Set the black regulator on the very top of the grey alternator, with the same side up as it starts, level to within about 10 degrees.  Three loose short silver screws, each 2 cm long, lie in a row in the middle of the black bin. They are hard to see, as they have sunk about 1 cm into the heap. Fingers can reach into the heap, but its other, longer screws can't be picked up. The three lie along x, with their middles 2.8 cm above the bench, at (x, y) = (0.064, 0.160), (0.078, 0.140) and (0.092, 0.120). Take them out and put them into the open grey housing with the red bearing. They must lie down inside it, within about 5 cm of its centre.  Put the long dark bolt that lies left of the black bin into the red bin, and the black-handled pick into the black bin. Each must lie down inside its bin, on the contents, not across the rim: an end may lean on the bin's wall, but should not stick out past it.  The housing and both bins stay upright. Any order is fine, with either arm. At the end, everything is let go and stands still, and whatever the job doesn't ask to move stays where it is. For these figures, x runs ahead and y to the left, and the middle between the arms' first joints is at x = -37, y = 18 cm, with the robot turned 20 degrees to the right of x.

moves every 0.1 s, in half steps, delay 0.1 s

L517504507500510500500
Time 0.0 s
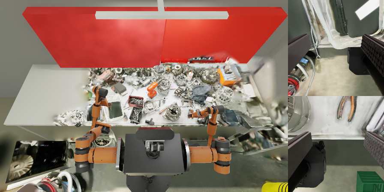C560 R610820382496597524600504500073e632802321 L414816399501600499600499498073e408789349

L534508516501520501500
L561512530503534503500
L583518539503546503500
L596520545504552504500
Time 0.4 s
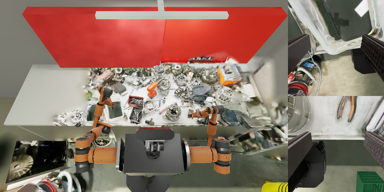C560 R610820382496597524600504500073e632802321 L421818402499600499599501483073e409788350

L604520549503556505500
L602522548503556505500
L599522545504554504500
L576524535503546503500
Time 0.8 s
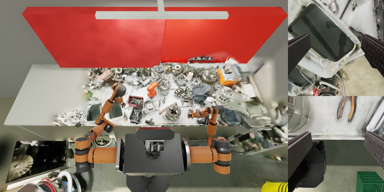C560 R610820382496597524600504500073e632802321 L443822413496600503583505444073e416783356

L550530525502536504500
L528528517501526501486
L513526509500518500486
L506528505501516501476
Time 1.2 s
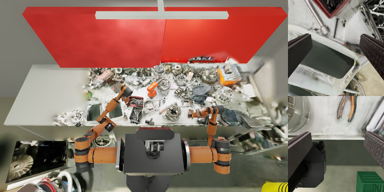C560 R610820382496597524600504500073e632802321 L456828419496600506561507421063e419780359

L504530504501516501487
L501532501500516503480
L499534501500516503488
L497520500500508500493
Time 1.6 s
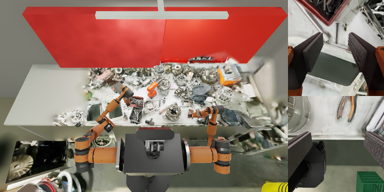C560 R610820382496597524600504500073e632802321 L458833421495600508550509414035e418780359

L497508497
hold
hold
L496520496508484488490
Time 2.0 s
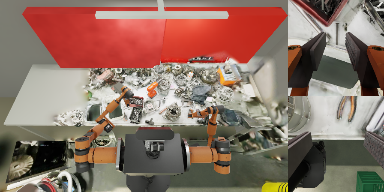C560 R610820382496597524600504500073e632802321 L458835421495600508548509413031e416782357

L495540493517468475490
L497560495510480482492
L497570497502494494500
L499560501
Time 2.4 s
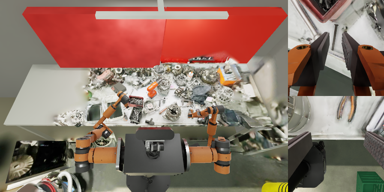C560 R610820382496597524600504500073e632802321 L457843420505599515561509421020e412790349

L500546503
L501524501
L501506499
hold
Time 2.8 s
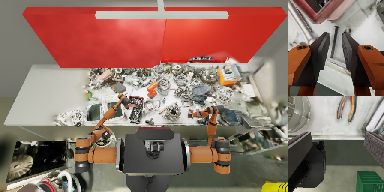C560 R610820382496597524600504500073e632802321 L457852421505599516562509422020e412792346

hold
L501514501
L506528505500502500500
L504518504500502500480
L501504501500500500480
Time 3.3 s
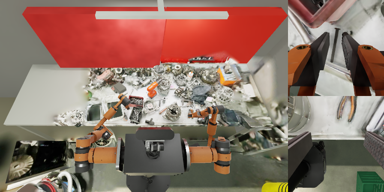C560 R610820382496597524600504500073e632802321 L458855422506599516561509421015e412792346

L502506494499500501491
L500500497
hold
hold
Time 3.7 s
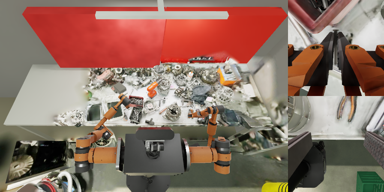C560 R610820382496597524600504500073e632802321 L458855423505598517561510421004e413792347

hold
L508480494
L516458488
L512424487
L502400483
L504400493500502497496
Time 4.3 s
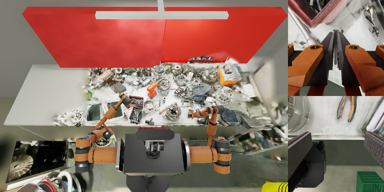C560 R610820382496597524600504500073e632802321 L460847419505599515561509421004e414791348

L509412502498504496496
L532446531497506497496
L553474558496506496496
L565494571496506496496
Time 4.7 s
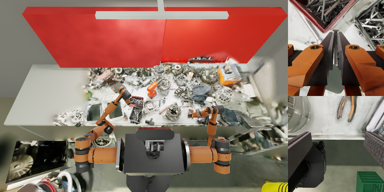C560 R610820382496597524600504500073e632802321 L464829422507599512559506419004e419783356

L571506577496508496496
L554542553496508496496
L532570531496506496496
L519576514497504497496e502490507
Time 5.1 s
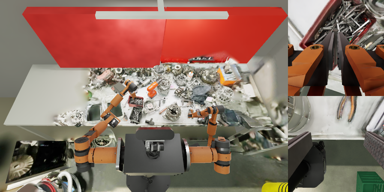C560 R610820382496597524600504500073e632802321 L477831435511599510554503416004e428772365

L512564508e496494504
L504550504
L503532503
L501516501
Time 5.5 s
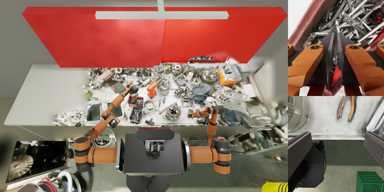C560 R610820382496597524600504500073e632802321 L479847437512599507553500415004e428772365

hold
hold
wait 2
L500500500499500499514
L500498500499500499513
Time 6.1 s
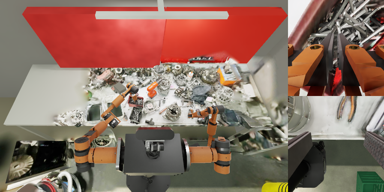C560 R610820382496597524600504500073e632802321 L479848437512599507553500415005e429772365

L497476500500500500511
L494458498
L493438483496482502500
L491420474495464503500e486488509
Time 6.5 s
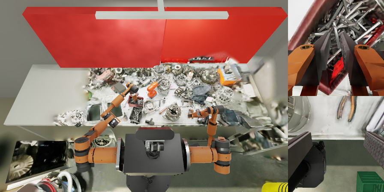C560 R610820382496597524600504500073e632802321 L479842435512599507555499417015e428772365

L499440441493452505512e491512492
L508466413492446506512
L511488395490444505519
L514500382490442505512
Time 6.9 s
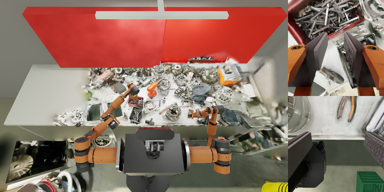C560 R610820382496597524600504500073e632802321 L478831425506600506580499440025e428774364

L515508396490450505516
L512514414490456505510e515534465
L508526449495470503507e495520482
L503536479499486501500
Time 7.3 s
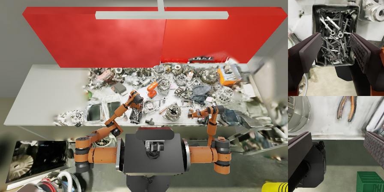C560 R610820382496597524600504500073e632802321 L482832402501600501598499479044e434786353

L500522494499494501500
L500506497
hold
hold
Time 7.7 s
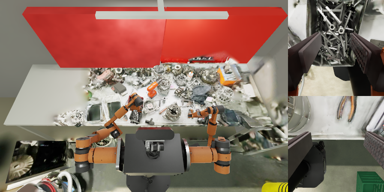C560 R610820382496597524600504500073e632802321 L481837399500600500599500484045e433788351

hold
L504506504498502496489
L510510506498502490489
L510514506498502493485
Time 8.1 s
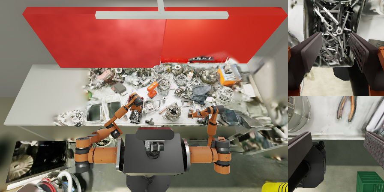C560 R610820382496597524600504500073e632802321 L482837400501600499598499483042e433788351

L510520506498502496494e478494510
L510534506e475496510
L507548504
L506544502
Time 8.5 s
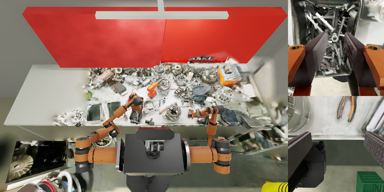C560 R610820382496597524600504500073e632802321 L485842402506600499598494482027e430787352

L503536500
L501520499500500500473
L501506499500500500473e484494509
L500502500500500500485e485492511
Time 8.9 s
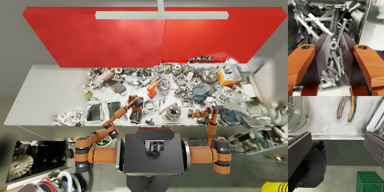C560 R610820382496597524600504500073e632802321 L486849402505600499598494482010e429788351

L499500501500500500495
L500500500500500500495
L500500500500500500495
hold
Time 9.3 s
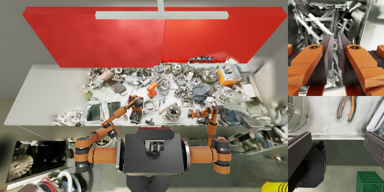C560 R610820382496597524600504500073e632802321 L486849402505600499598495482006e428788352

hold
L497478500
L497456500
L500430503
L502408507503498500495
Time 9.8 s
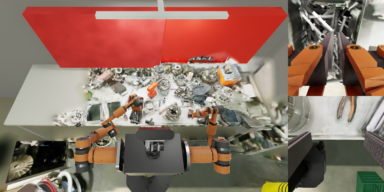C560 R610820382496597524600504500073e632802321 L485843401505600498598495482006e428786353

L531422522507494498495
L557444535507494498495e535450539
L585470546504494498495e551438542
L600492556506494500495
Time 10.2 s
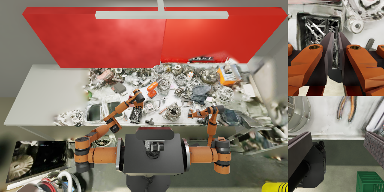C560 R610820382496597524600504500073e632802321 L493829407506600502599494486006e435778360

L606500559507496498495
L604508555507496498495
L578540542507494498495
L550574531506494500495e534476501
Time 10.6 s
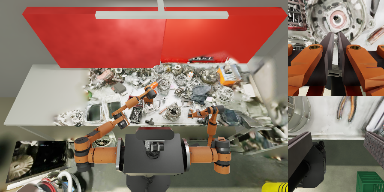C560 R610820382496597524600504500073e632802321 L515831419507600507599494490006e451765364

L527574518e514488502
L509568511501498499495
L505548507
L503532503
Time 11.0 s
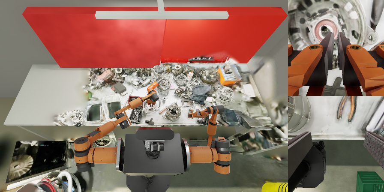C560 R610820382496597524600504500073e632802321 L519846422507599509599494492006e455762364

L501516501
hold
hold
hold
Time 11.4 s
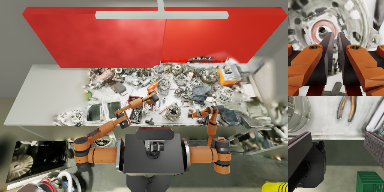C560 R610820382496597524600504500073e632802321 L520849423507599509599494492006e456761365

L499502507
L498504517
L499500513
L500496506
hold
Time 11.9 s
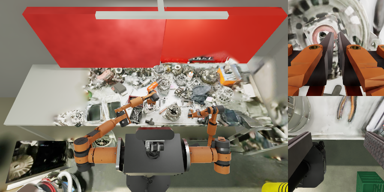C560 R610820382496597524600504500073e632802321 L520849425507599510599493492006e456757367

hold
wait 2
L500500500500500500514
L499500499500500500511
L497478497500500500509
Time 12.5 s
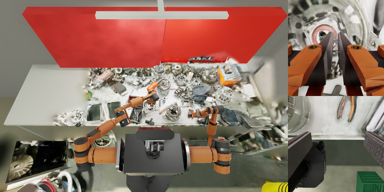C560 R610820382496597524600504500073e632802321 L520849425507599510599493492006e456757367

L496458496
L491432492499502501500e486506501
L485410487e488500505
L461424471496504504507
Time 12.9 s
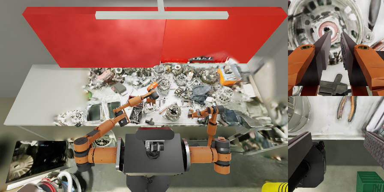C560 R610820382496597524600504500073e632802321 L519838423507599509599494491015e452759368

L438444458493506505507
L415472448495504503514
L401494439496504504511e418570481
L396502437495504506516e425572471
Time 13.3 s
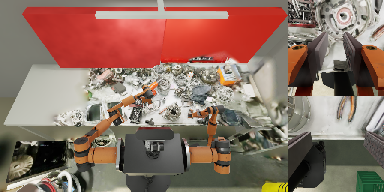C560 R610820382496597524600504500073e632802321 L504827414504600506599496488027e439764369

L397504435493504505511
L415520448495504503513
L434534460495504503508
L462542477497502503505e483540468
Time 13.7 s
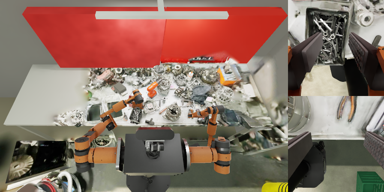C560 R610820382496597524600504500073e632802321 L487828404502600502599499485041e426775364

L487544491e504536469
L497526495
L499504499
hold
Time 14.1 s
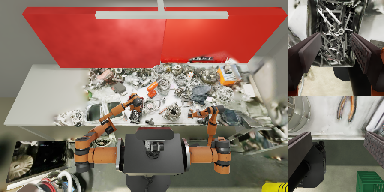C560 R610820382496597524600504500073e632802321 L482837400500600500599500484045e423781359

hold
L499516492499494501489
L500534482499486501489
L500544482499488499487
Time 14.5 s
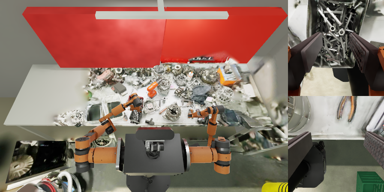C560 R610820382496597524600504500073e632802321 L481838399500600500599500488037e423782358

L499546486499492499500
L499544492e509530468
L500540497e514526469
L501522499500500500471
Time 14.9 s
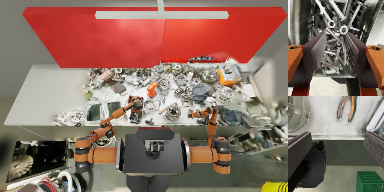C560 R610820382496597524600504500073e632802321 L481847397500600500600500492029e424787353

L500506500500500500471
L500502500500500500483
L500500500500500500495
L499500499500500500495
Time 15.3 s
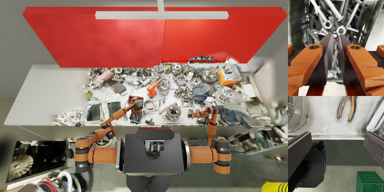C560 R610820382496597524600504500073e632802321 L482849397500600500600500492006e425789351

L499500499500500500495
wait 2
L500480500
L500460500
L503432503503500500495
L504410504504500498495
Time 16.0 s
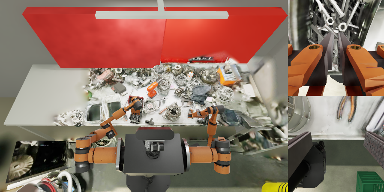C560 R610820382496597524600504500073e632802321 L482844396500600499600500492006e425788352

L523420523507500495495
L542436540507500495495
L564464557507500495495
L581486572507500495495
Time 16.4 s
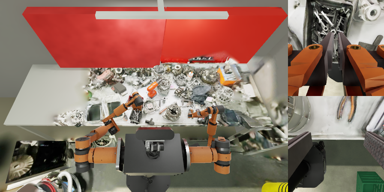C560 R610820382496597524600504500073e632802321 L486830400502600503600498492006e430782357

L587492577507500495495
L587496577507500495495
L584506574508500494495
L581518572508500494495e553430525
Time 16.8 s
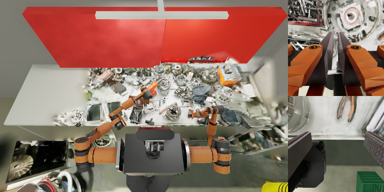C560 R610820382496597524600504500073e632802321 L506829418506599508600495492006e444769364

L557548553507500495495e536454513
L538572539507500495495
L522572520
L510564509
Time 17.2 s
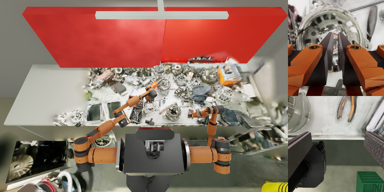C560 R610820382496597524600504500073e632802321 L517840430510599514599491492006e452761366

L506544505
L504528504
L503512503
L501500501
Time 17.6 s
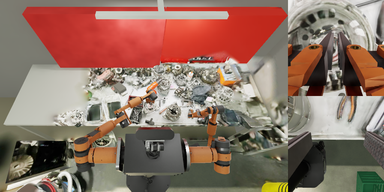C560 R610820382496597524600504500073e632802321 L518849430510599513599491492006e455761365

hold
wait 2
L500500500500500500514
L500498500500500500511
L497478497500500500509
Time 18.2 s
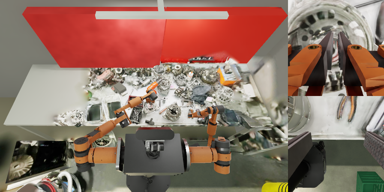C560 R610820382496597524600504500073e632802321 L519849430510599514599491492011e455760366

L495458493
L491430486499502501500
L482410481497504503500
L457422464493504505507
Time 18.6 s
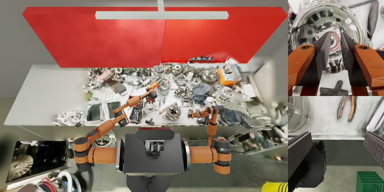C560 R610820382496597524600504500073e632802321 L518838428510599513599491491015e450761367

L433444449492504506507
L417476437492504506514
L408496426492506506511
L401504425492506506516e430566470
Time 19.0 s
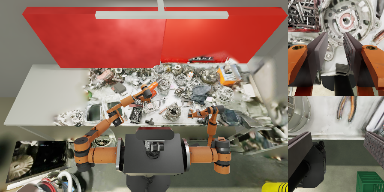C560 R610820382496597524600504500073e632802321 L503827417506600507599495488027e438765368

L402502427492504506511e437564466
L424518438492504506512
L440534453495504506507
L466542472496502504505
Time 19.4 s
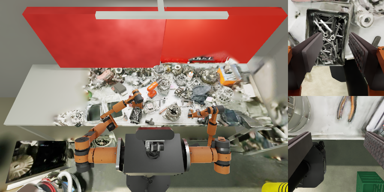C560 R610820382496597524600504500073e632802321 L487828404502600502599498485041e426776363

L488544489
L496524499e507520483
L499504499e511512488
hold
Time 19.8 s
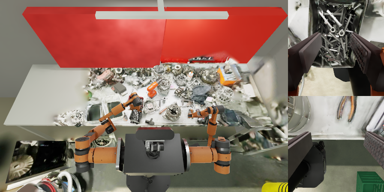C560 R610820382496597524600504500073e632802321 L481836401500600501599500484044e423781359

hold
hold
L496508486500498500496
L491518474500494500500
L488528460500490500488
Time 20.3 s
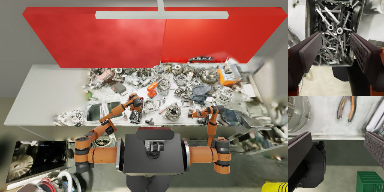C560 R610820382496597524600504500073e632802321 L482837399501600500599499485043e423783357

L484534451500488500491
L489540464500492500494e503542452
L496542480e510536458
L498538490
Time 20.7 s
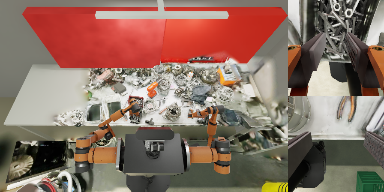C560 R610820382496597524600504500073e632802321 L479845391500600501600500492031e421791349

L500532497
L500518500499500501469
L500504500500500500469
L500502500499500499481e509508490
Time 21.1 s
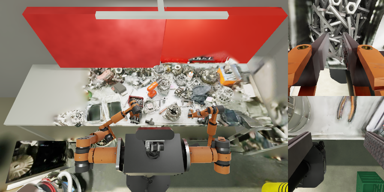C560 R610820382496597524600504500073e632802321 L479849390500600501600500493013e422793346

L496504496500500500494e506510487
L499498499500500500494
L499500499500500500494
hold
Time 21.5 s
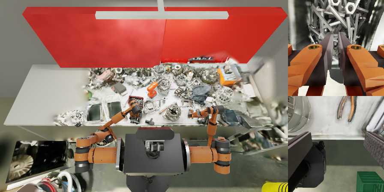C560 R610820382496597524600504500073e632802321 L479849391501600501600499492006e423794345

hold
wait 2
L500478500
L500458500
L504430504
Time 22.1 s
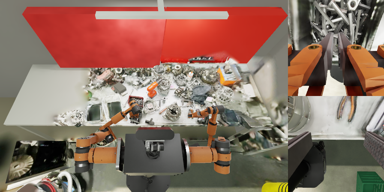C560 R610820382496597524600504500073e632802321 L478848389500600500600500492006e423794345

L505408507
L523422528504500498494
L541440547505500497494
L559466569505500497494
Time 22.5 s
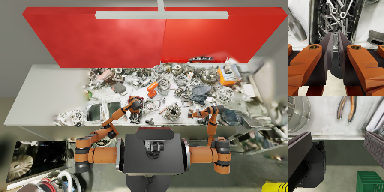C560 R610820382496597524600504500073e632802321 L481831393501600501600500493006e429787352

L573488586507500495494
L575496590505500497494
L578496590505500497494e547422550
L575504588505500497494e545418545
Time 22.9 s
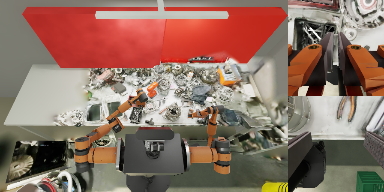C560 R610820382496597524600504500073e632802321 L494829408503600504600498493006e438777360

L572512585504500496494
L555542565505500497494
L536572540505500497494
L520576520
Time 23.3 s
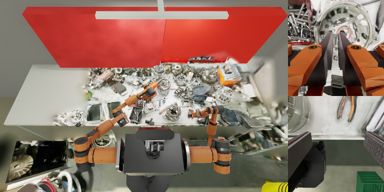C560 R610820382496597524600504500073e632802321 L510835427506599509600495492006e449762367

L508566509e508496499
L507548504e504494501
L502528504
L500514503
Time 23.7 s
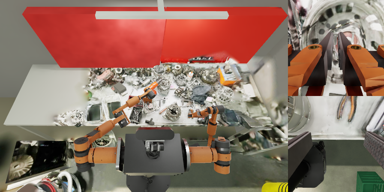C560 R610820382496597524600504500073e632802321 L511849429506599509600494493006e452762366

hold
hold
hold
R480498501500492500500 L500498500500500500514
R460494502499482499500 L500498500500500500510
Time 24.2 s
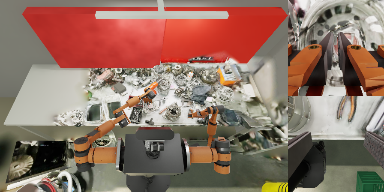C560 R610820382496597524600504501073e631801322 L511849429507599509600494493007e452761366

R429490501500470497500 L500478497500500500508
R409486503500462497500 L498456496
R394488499498454496500 L488428492
R382488500500450497500 L482404490
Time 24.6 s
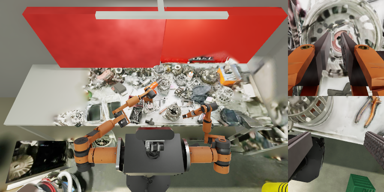C560 R594818382493597522597502525073e624800329 L512842428507599509599494492015e450762367

R384492498498452496500e451484550 L454408486499498501500
R384498496497454495500e445482550 L422418482495498503500
R383504493495458493493 L398444482e412510515
R382506491494462492493 L384470483497498503500
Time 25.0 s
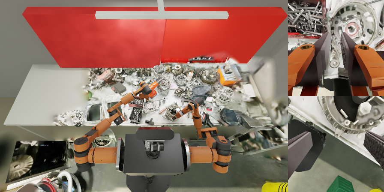C560 R569818381490598516582499557072e612797339 L500824425506600508600495493015e439762370

R383510490494464492491 L377480479497496503500
R382514486494464492500 L382482473496498502500
R385520488494462492493 L381484472496498502500
R389528490494460492494 L381488469
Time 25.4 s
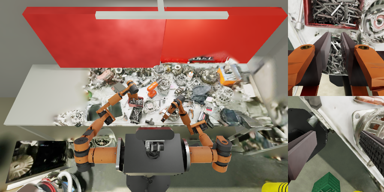C560 R543821379493599508563498578062e596794345 L475818420504600506600496495015e418766369

R408556498494460492500 L382492465496498502509
R425584503492460491500 L379496462495498503509
R451592507494468492500 L383496457496498504512e424526462
R468590506495474493500 L383498455497496503507e427526456
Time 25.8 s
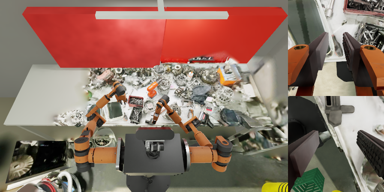C560 R525835379498600502537499593057e585791347 L449816413503600503600497496024e399770364

R483568504498486496500 L384498456496496502510
R493546502 L383496457496498502507
R500524500e511504499 L397498462497498503509
R501506499e510498506 L414498467497498503505
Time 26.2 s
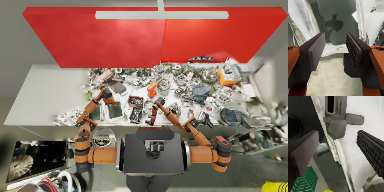C560 R522847380500600500528500596057e584792346 L425816404502600501600498498034e383774355

L442498478497500503505
L465500485
L483500493
L494500498
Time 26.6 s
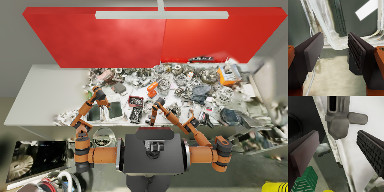C560 R522848380500600500528500596057e585792346 L414815399500600499600500498038e374774350

Le508506499
Le508506499
hold
hold
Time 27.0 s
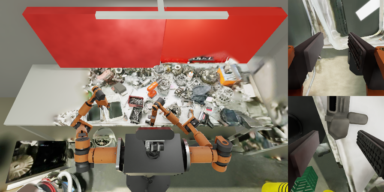C560 R522848380500600500528500596057e585792346 L414815399500600499600500498038e374774349

hold
R500516500
R500534500
R501538499500502500500
R501534499
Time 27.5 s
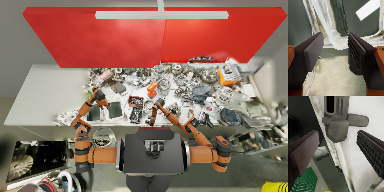C560 R522852381500600501529499596057e586792345 L414815399500600499600500498038e374774349

R500520500500500500460
R500506500500500500460
R500500500500500500460
R500500500500500500462
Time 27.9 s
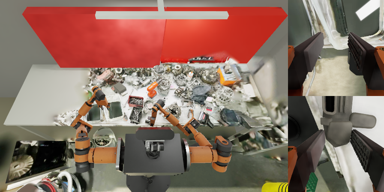C560 R522855380500600501529499596039e586794344 L414815399500600499600500498038e374774349

R500500500500500500462
R500500500500500500462
R500480500
R500460500
R500432500499508501490
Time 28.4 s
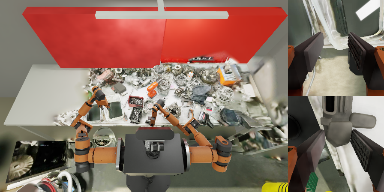C560 R522854380500600500529500596039e586793344 L413815399500600499600500498038e374774349

R500408500500518500490
R510396504500538500490
R519394506501556501490
R539402510500560500490
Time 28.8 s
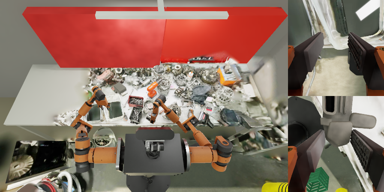C560 R523836380500600500545500589039e583789348 L413815399500600499600500498038e374774349

R556410515500560500490
R573420520500560500490
R586430520500558500490
R599442524500560500490
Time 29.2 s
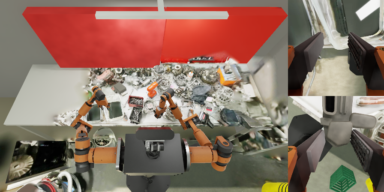C560 R537815383500600500584500554039e583785353 L413815399500600499600500498038e374774349

R603456525500560500490
R606480528500560500490
R609496527500558500490
R588524522500556500490
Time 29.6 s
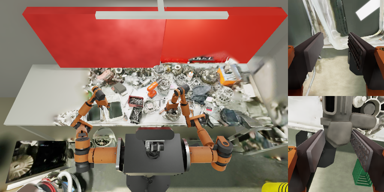C560 R556807389499600501599500517039e591783356 L413815399500600499600500498038e374774349

R562548515500556500490
R533552505500530500490
R511548499e524522476
R503536500e519514485
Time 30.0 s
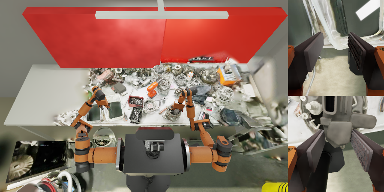C560 R571814392500600501598501481039e599789351 L413815399500600499600500498038e374774349

R503526500
R500514500
R500504500
hold
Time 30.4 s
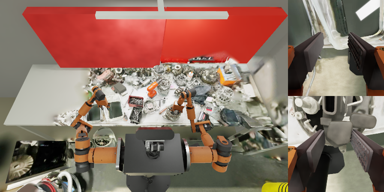C560 R571820392499600501598501481039e602792348 L413815399500600499600500498038e374774349

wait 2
R500500500500502500514
R500500500500502500512
R500478500500500500511
R500456500500500500505
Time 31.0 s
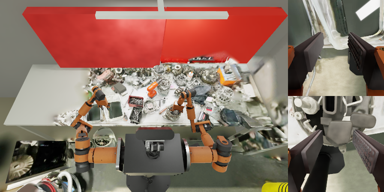C560 R571820392500600501598501481045e602792348 L413815399500600499600500498038e374774349

R492444509503500500500
R485438516504498501500
R464460543507498501496
R446486564507498501500
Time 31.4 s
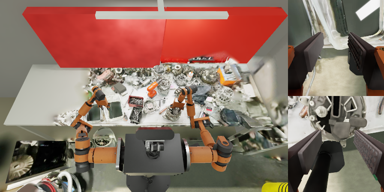C560 R568808395499600504598501482049e598785355 L414815399500600499600500498038e374774349

R429496576510498501491
R424500585511498502494
R426516587511496502490
R431530583511496502493
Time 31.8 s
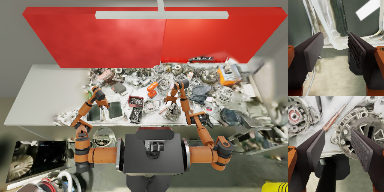C560 R554808412498599511599504484038e590779359 L414815399500600499600500498038e374774349

R448560571511496502500
R464586556513496501500
R478602540511496502500
R489610530510496501500
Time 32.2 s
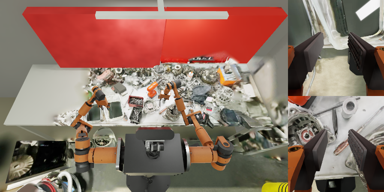C560 R543822427496598520599507488032e586780358 L414815399500600499600500498038e374774349

R496600523507498501500
R497586519
R498560511
R499538507
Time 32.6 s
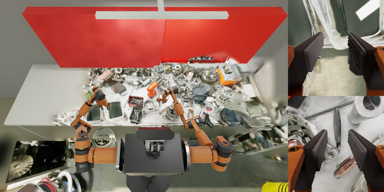C560 R542843431495597523599508490032e587787352 L414815399500600499600500498038e374774349

R499518504
hold
hold
hold
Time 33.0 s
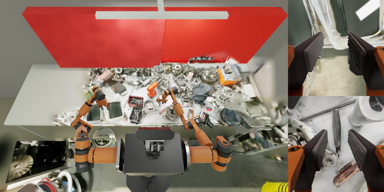C560 R542846432495597523599508490032e587787351 L414815399500600499600500498038e374774349

hold
R499514501500496500500
R497528503500490500500
R497530503500490500500
R499528504500492500500
R500514503500496500469
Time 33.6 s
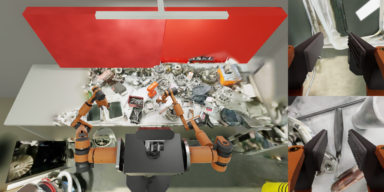C560 R541851433494597524600507496032e587787351 L414815399500600499600500498038e374774349

R500504500500500500469
R500502500500500500481
R500500500500500500486
R500500500500500500486
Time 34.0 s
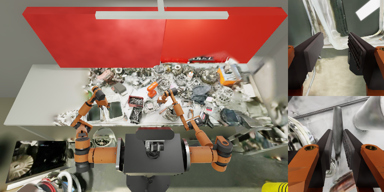C560 R541852434493597523600507497015e588787351 L414815399500600499600500498038e374774349

R500500500500500500486
R503476500
R506452500
R504420498501498501490
R502396494
R483402483500494500490
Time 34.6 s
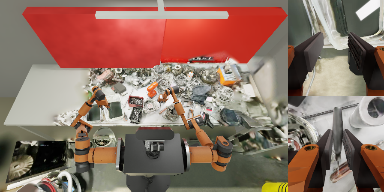C560 R542843432493597523600507498015e588786352 L414815399500600499600500498038e374774349

R463416475500492500490
R430450465500494500490
R402482453500494500490
R390494446500492500490
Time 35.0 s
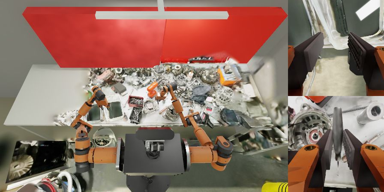C560 R534825428492597523600508502015e583781356 L414815399500600499600500498038e374774349

R386498444500492500490
R386500444500492500490
R386500444500492500490
R386498444500492500490
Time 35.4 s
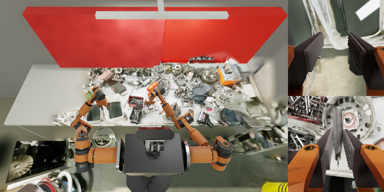C560 R507825414491597522599508508015e567779351 L414815399500600499600500498038e374774349

R386498444500492500490
R404510455500492500490
R424526465500492500490
R461536481501494499490
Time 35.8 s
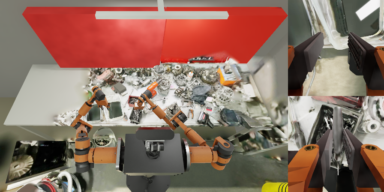C560 R484828402489597521599508513015e557774350 L414815399500600499600500498038e374774349

R487540494
R497524500
R500504500
hold
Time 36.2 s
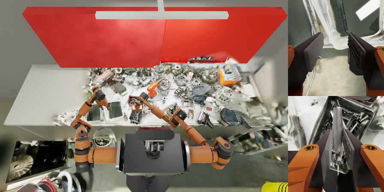C560 R481834401490597521599507515015e558771353 L414815399500600499600500498038e374774349

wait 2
R498518506
R498536511
R499542507
R500546503
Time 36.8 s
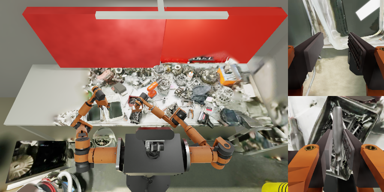C560 R481838403489597522599507515015e558771353 L414815399500600499600500498038e374774349

R500536500
R501528499
R500514500
hold
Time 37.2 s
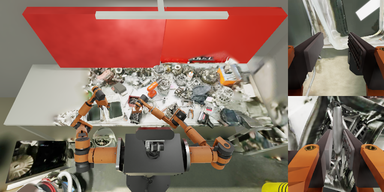C560 R480845403489597522599508515015e558773352 L414815399500600499600500498038e374774349

hold
hold
hold
R500500500500498500514
R500500500500498500514
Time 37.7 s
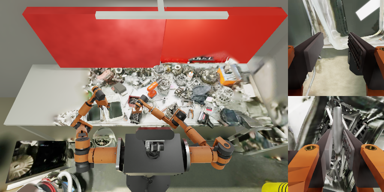C560 R481846403489597521599507515015e558773352 L414815399500600499600500498038e374774349

R502478494500500500513
R504458490
R508430485
R512406481e500492506
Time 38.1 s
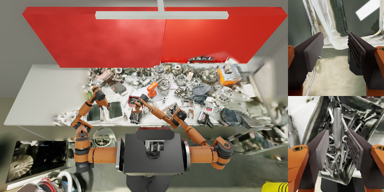C560 R481839401489597521599507515027e559773353 L414815399500600499600500498038e374774349

R534402480e513500506
R555406477
R584432481
R604454485
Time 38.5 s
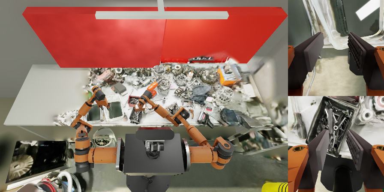C560 R490819397489597522598508516027e564773356 L414815399500600499600500498038e374774349

R604468488
R593476489e554530497
R566484492e534524492
R541490493
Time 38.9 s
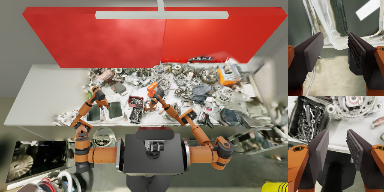C560 R509812394489597522598507516027e576777358 L414815399500600499600500498038e374774349

R521496497
R506500500
hold
hold
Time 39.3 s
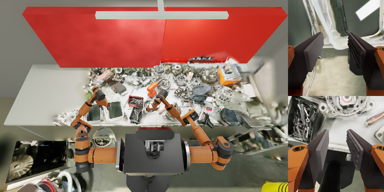C560 R514811394489597522599507515027e579779358 L414815399500600499600500498038e374774349

hold
hold
hold
hold
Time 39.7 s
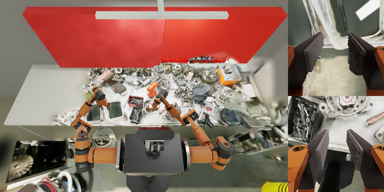C560 R514811394489597522599507515027e579779358 L414815399500600499600500498038e374774349

hold
hold
hold
hold
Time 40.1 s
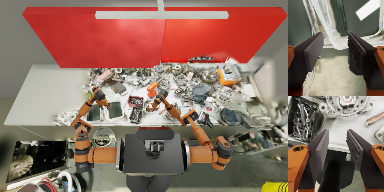C560 R515811394489597522599507515027e579779358 L414815399500600499600500498038e374774349

hold
hold
hold
hold
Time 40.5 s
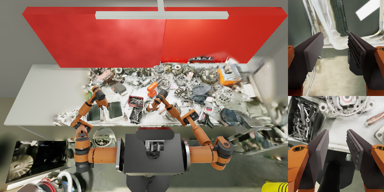C560 R515811394489597522599507515027e579779358 L414815399500600499600500498038e374774349

done
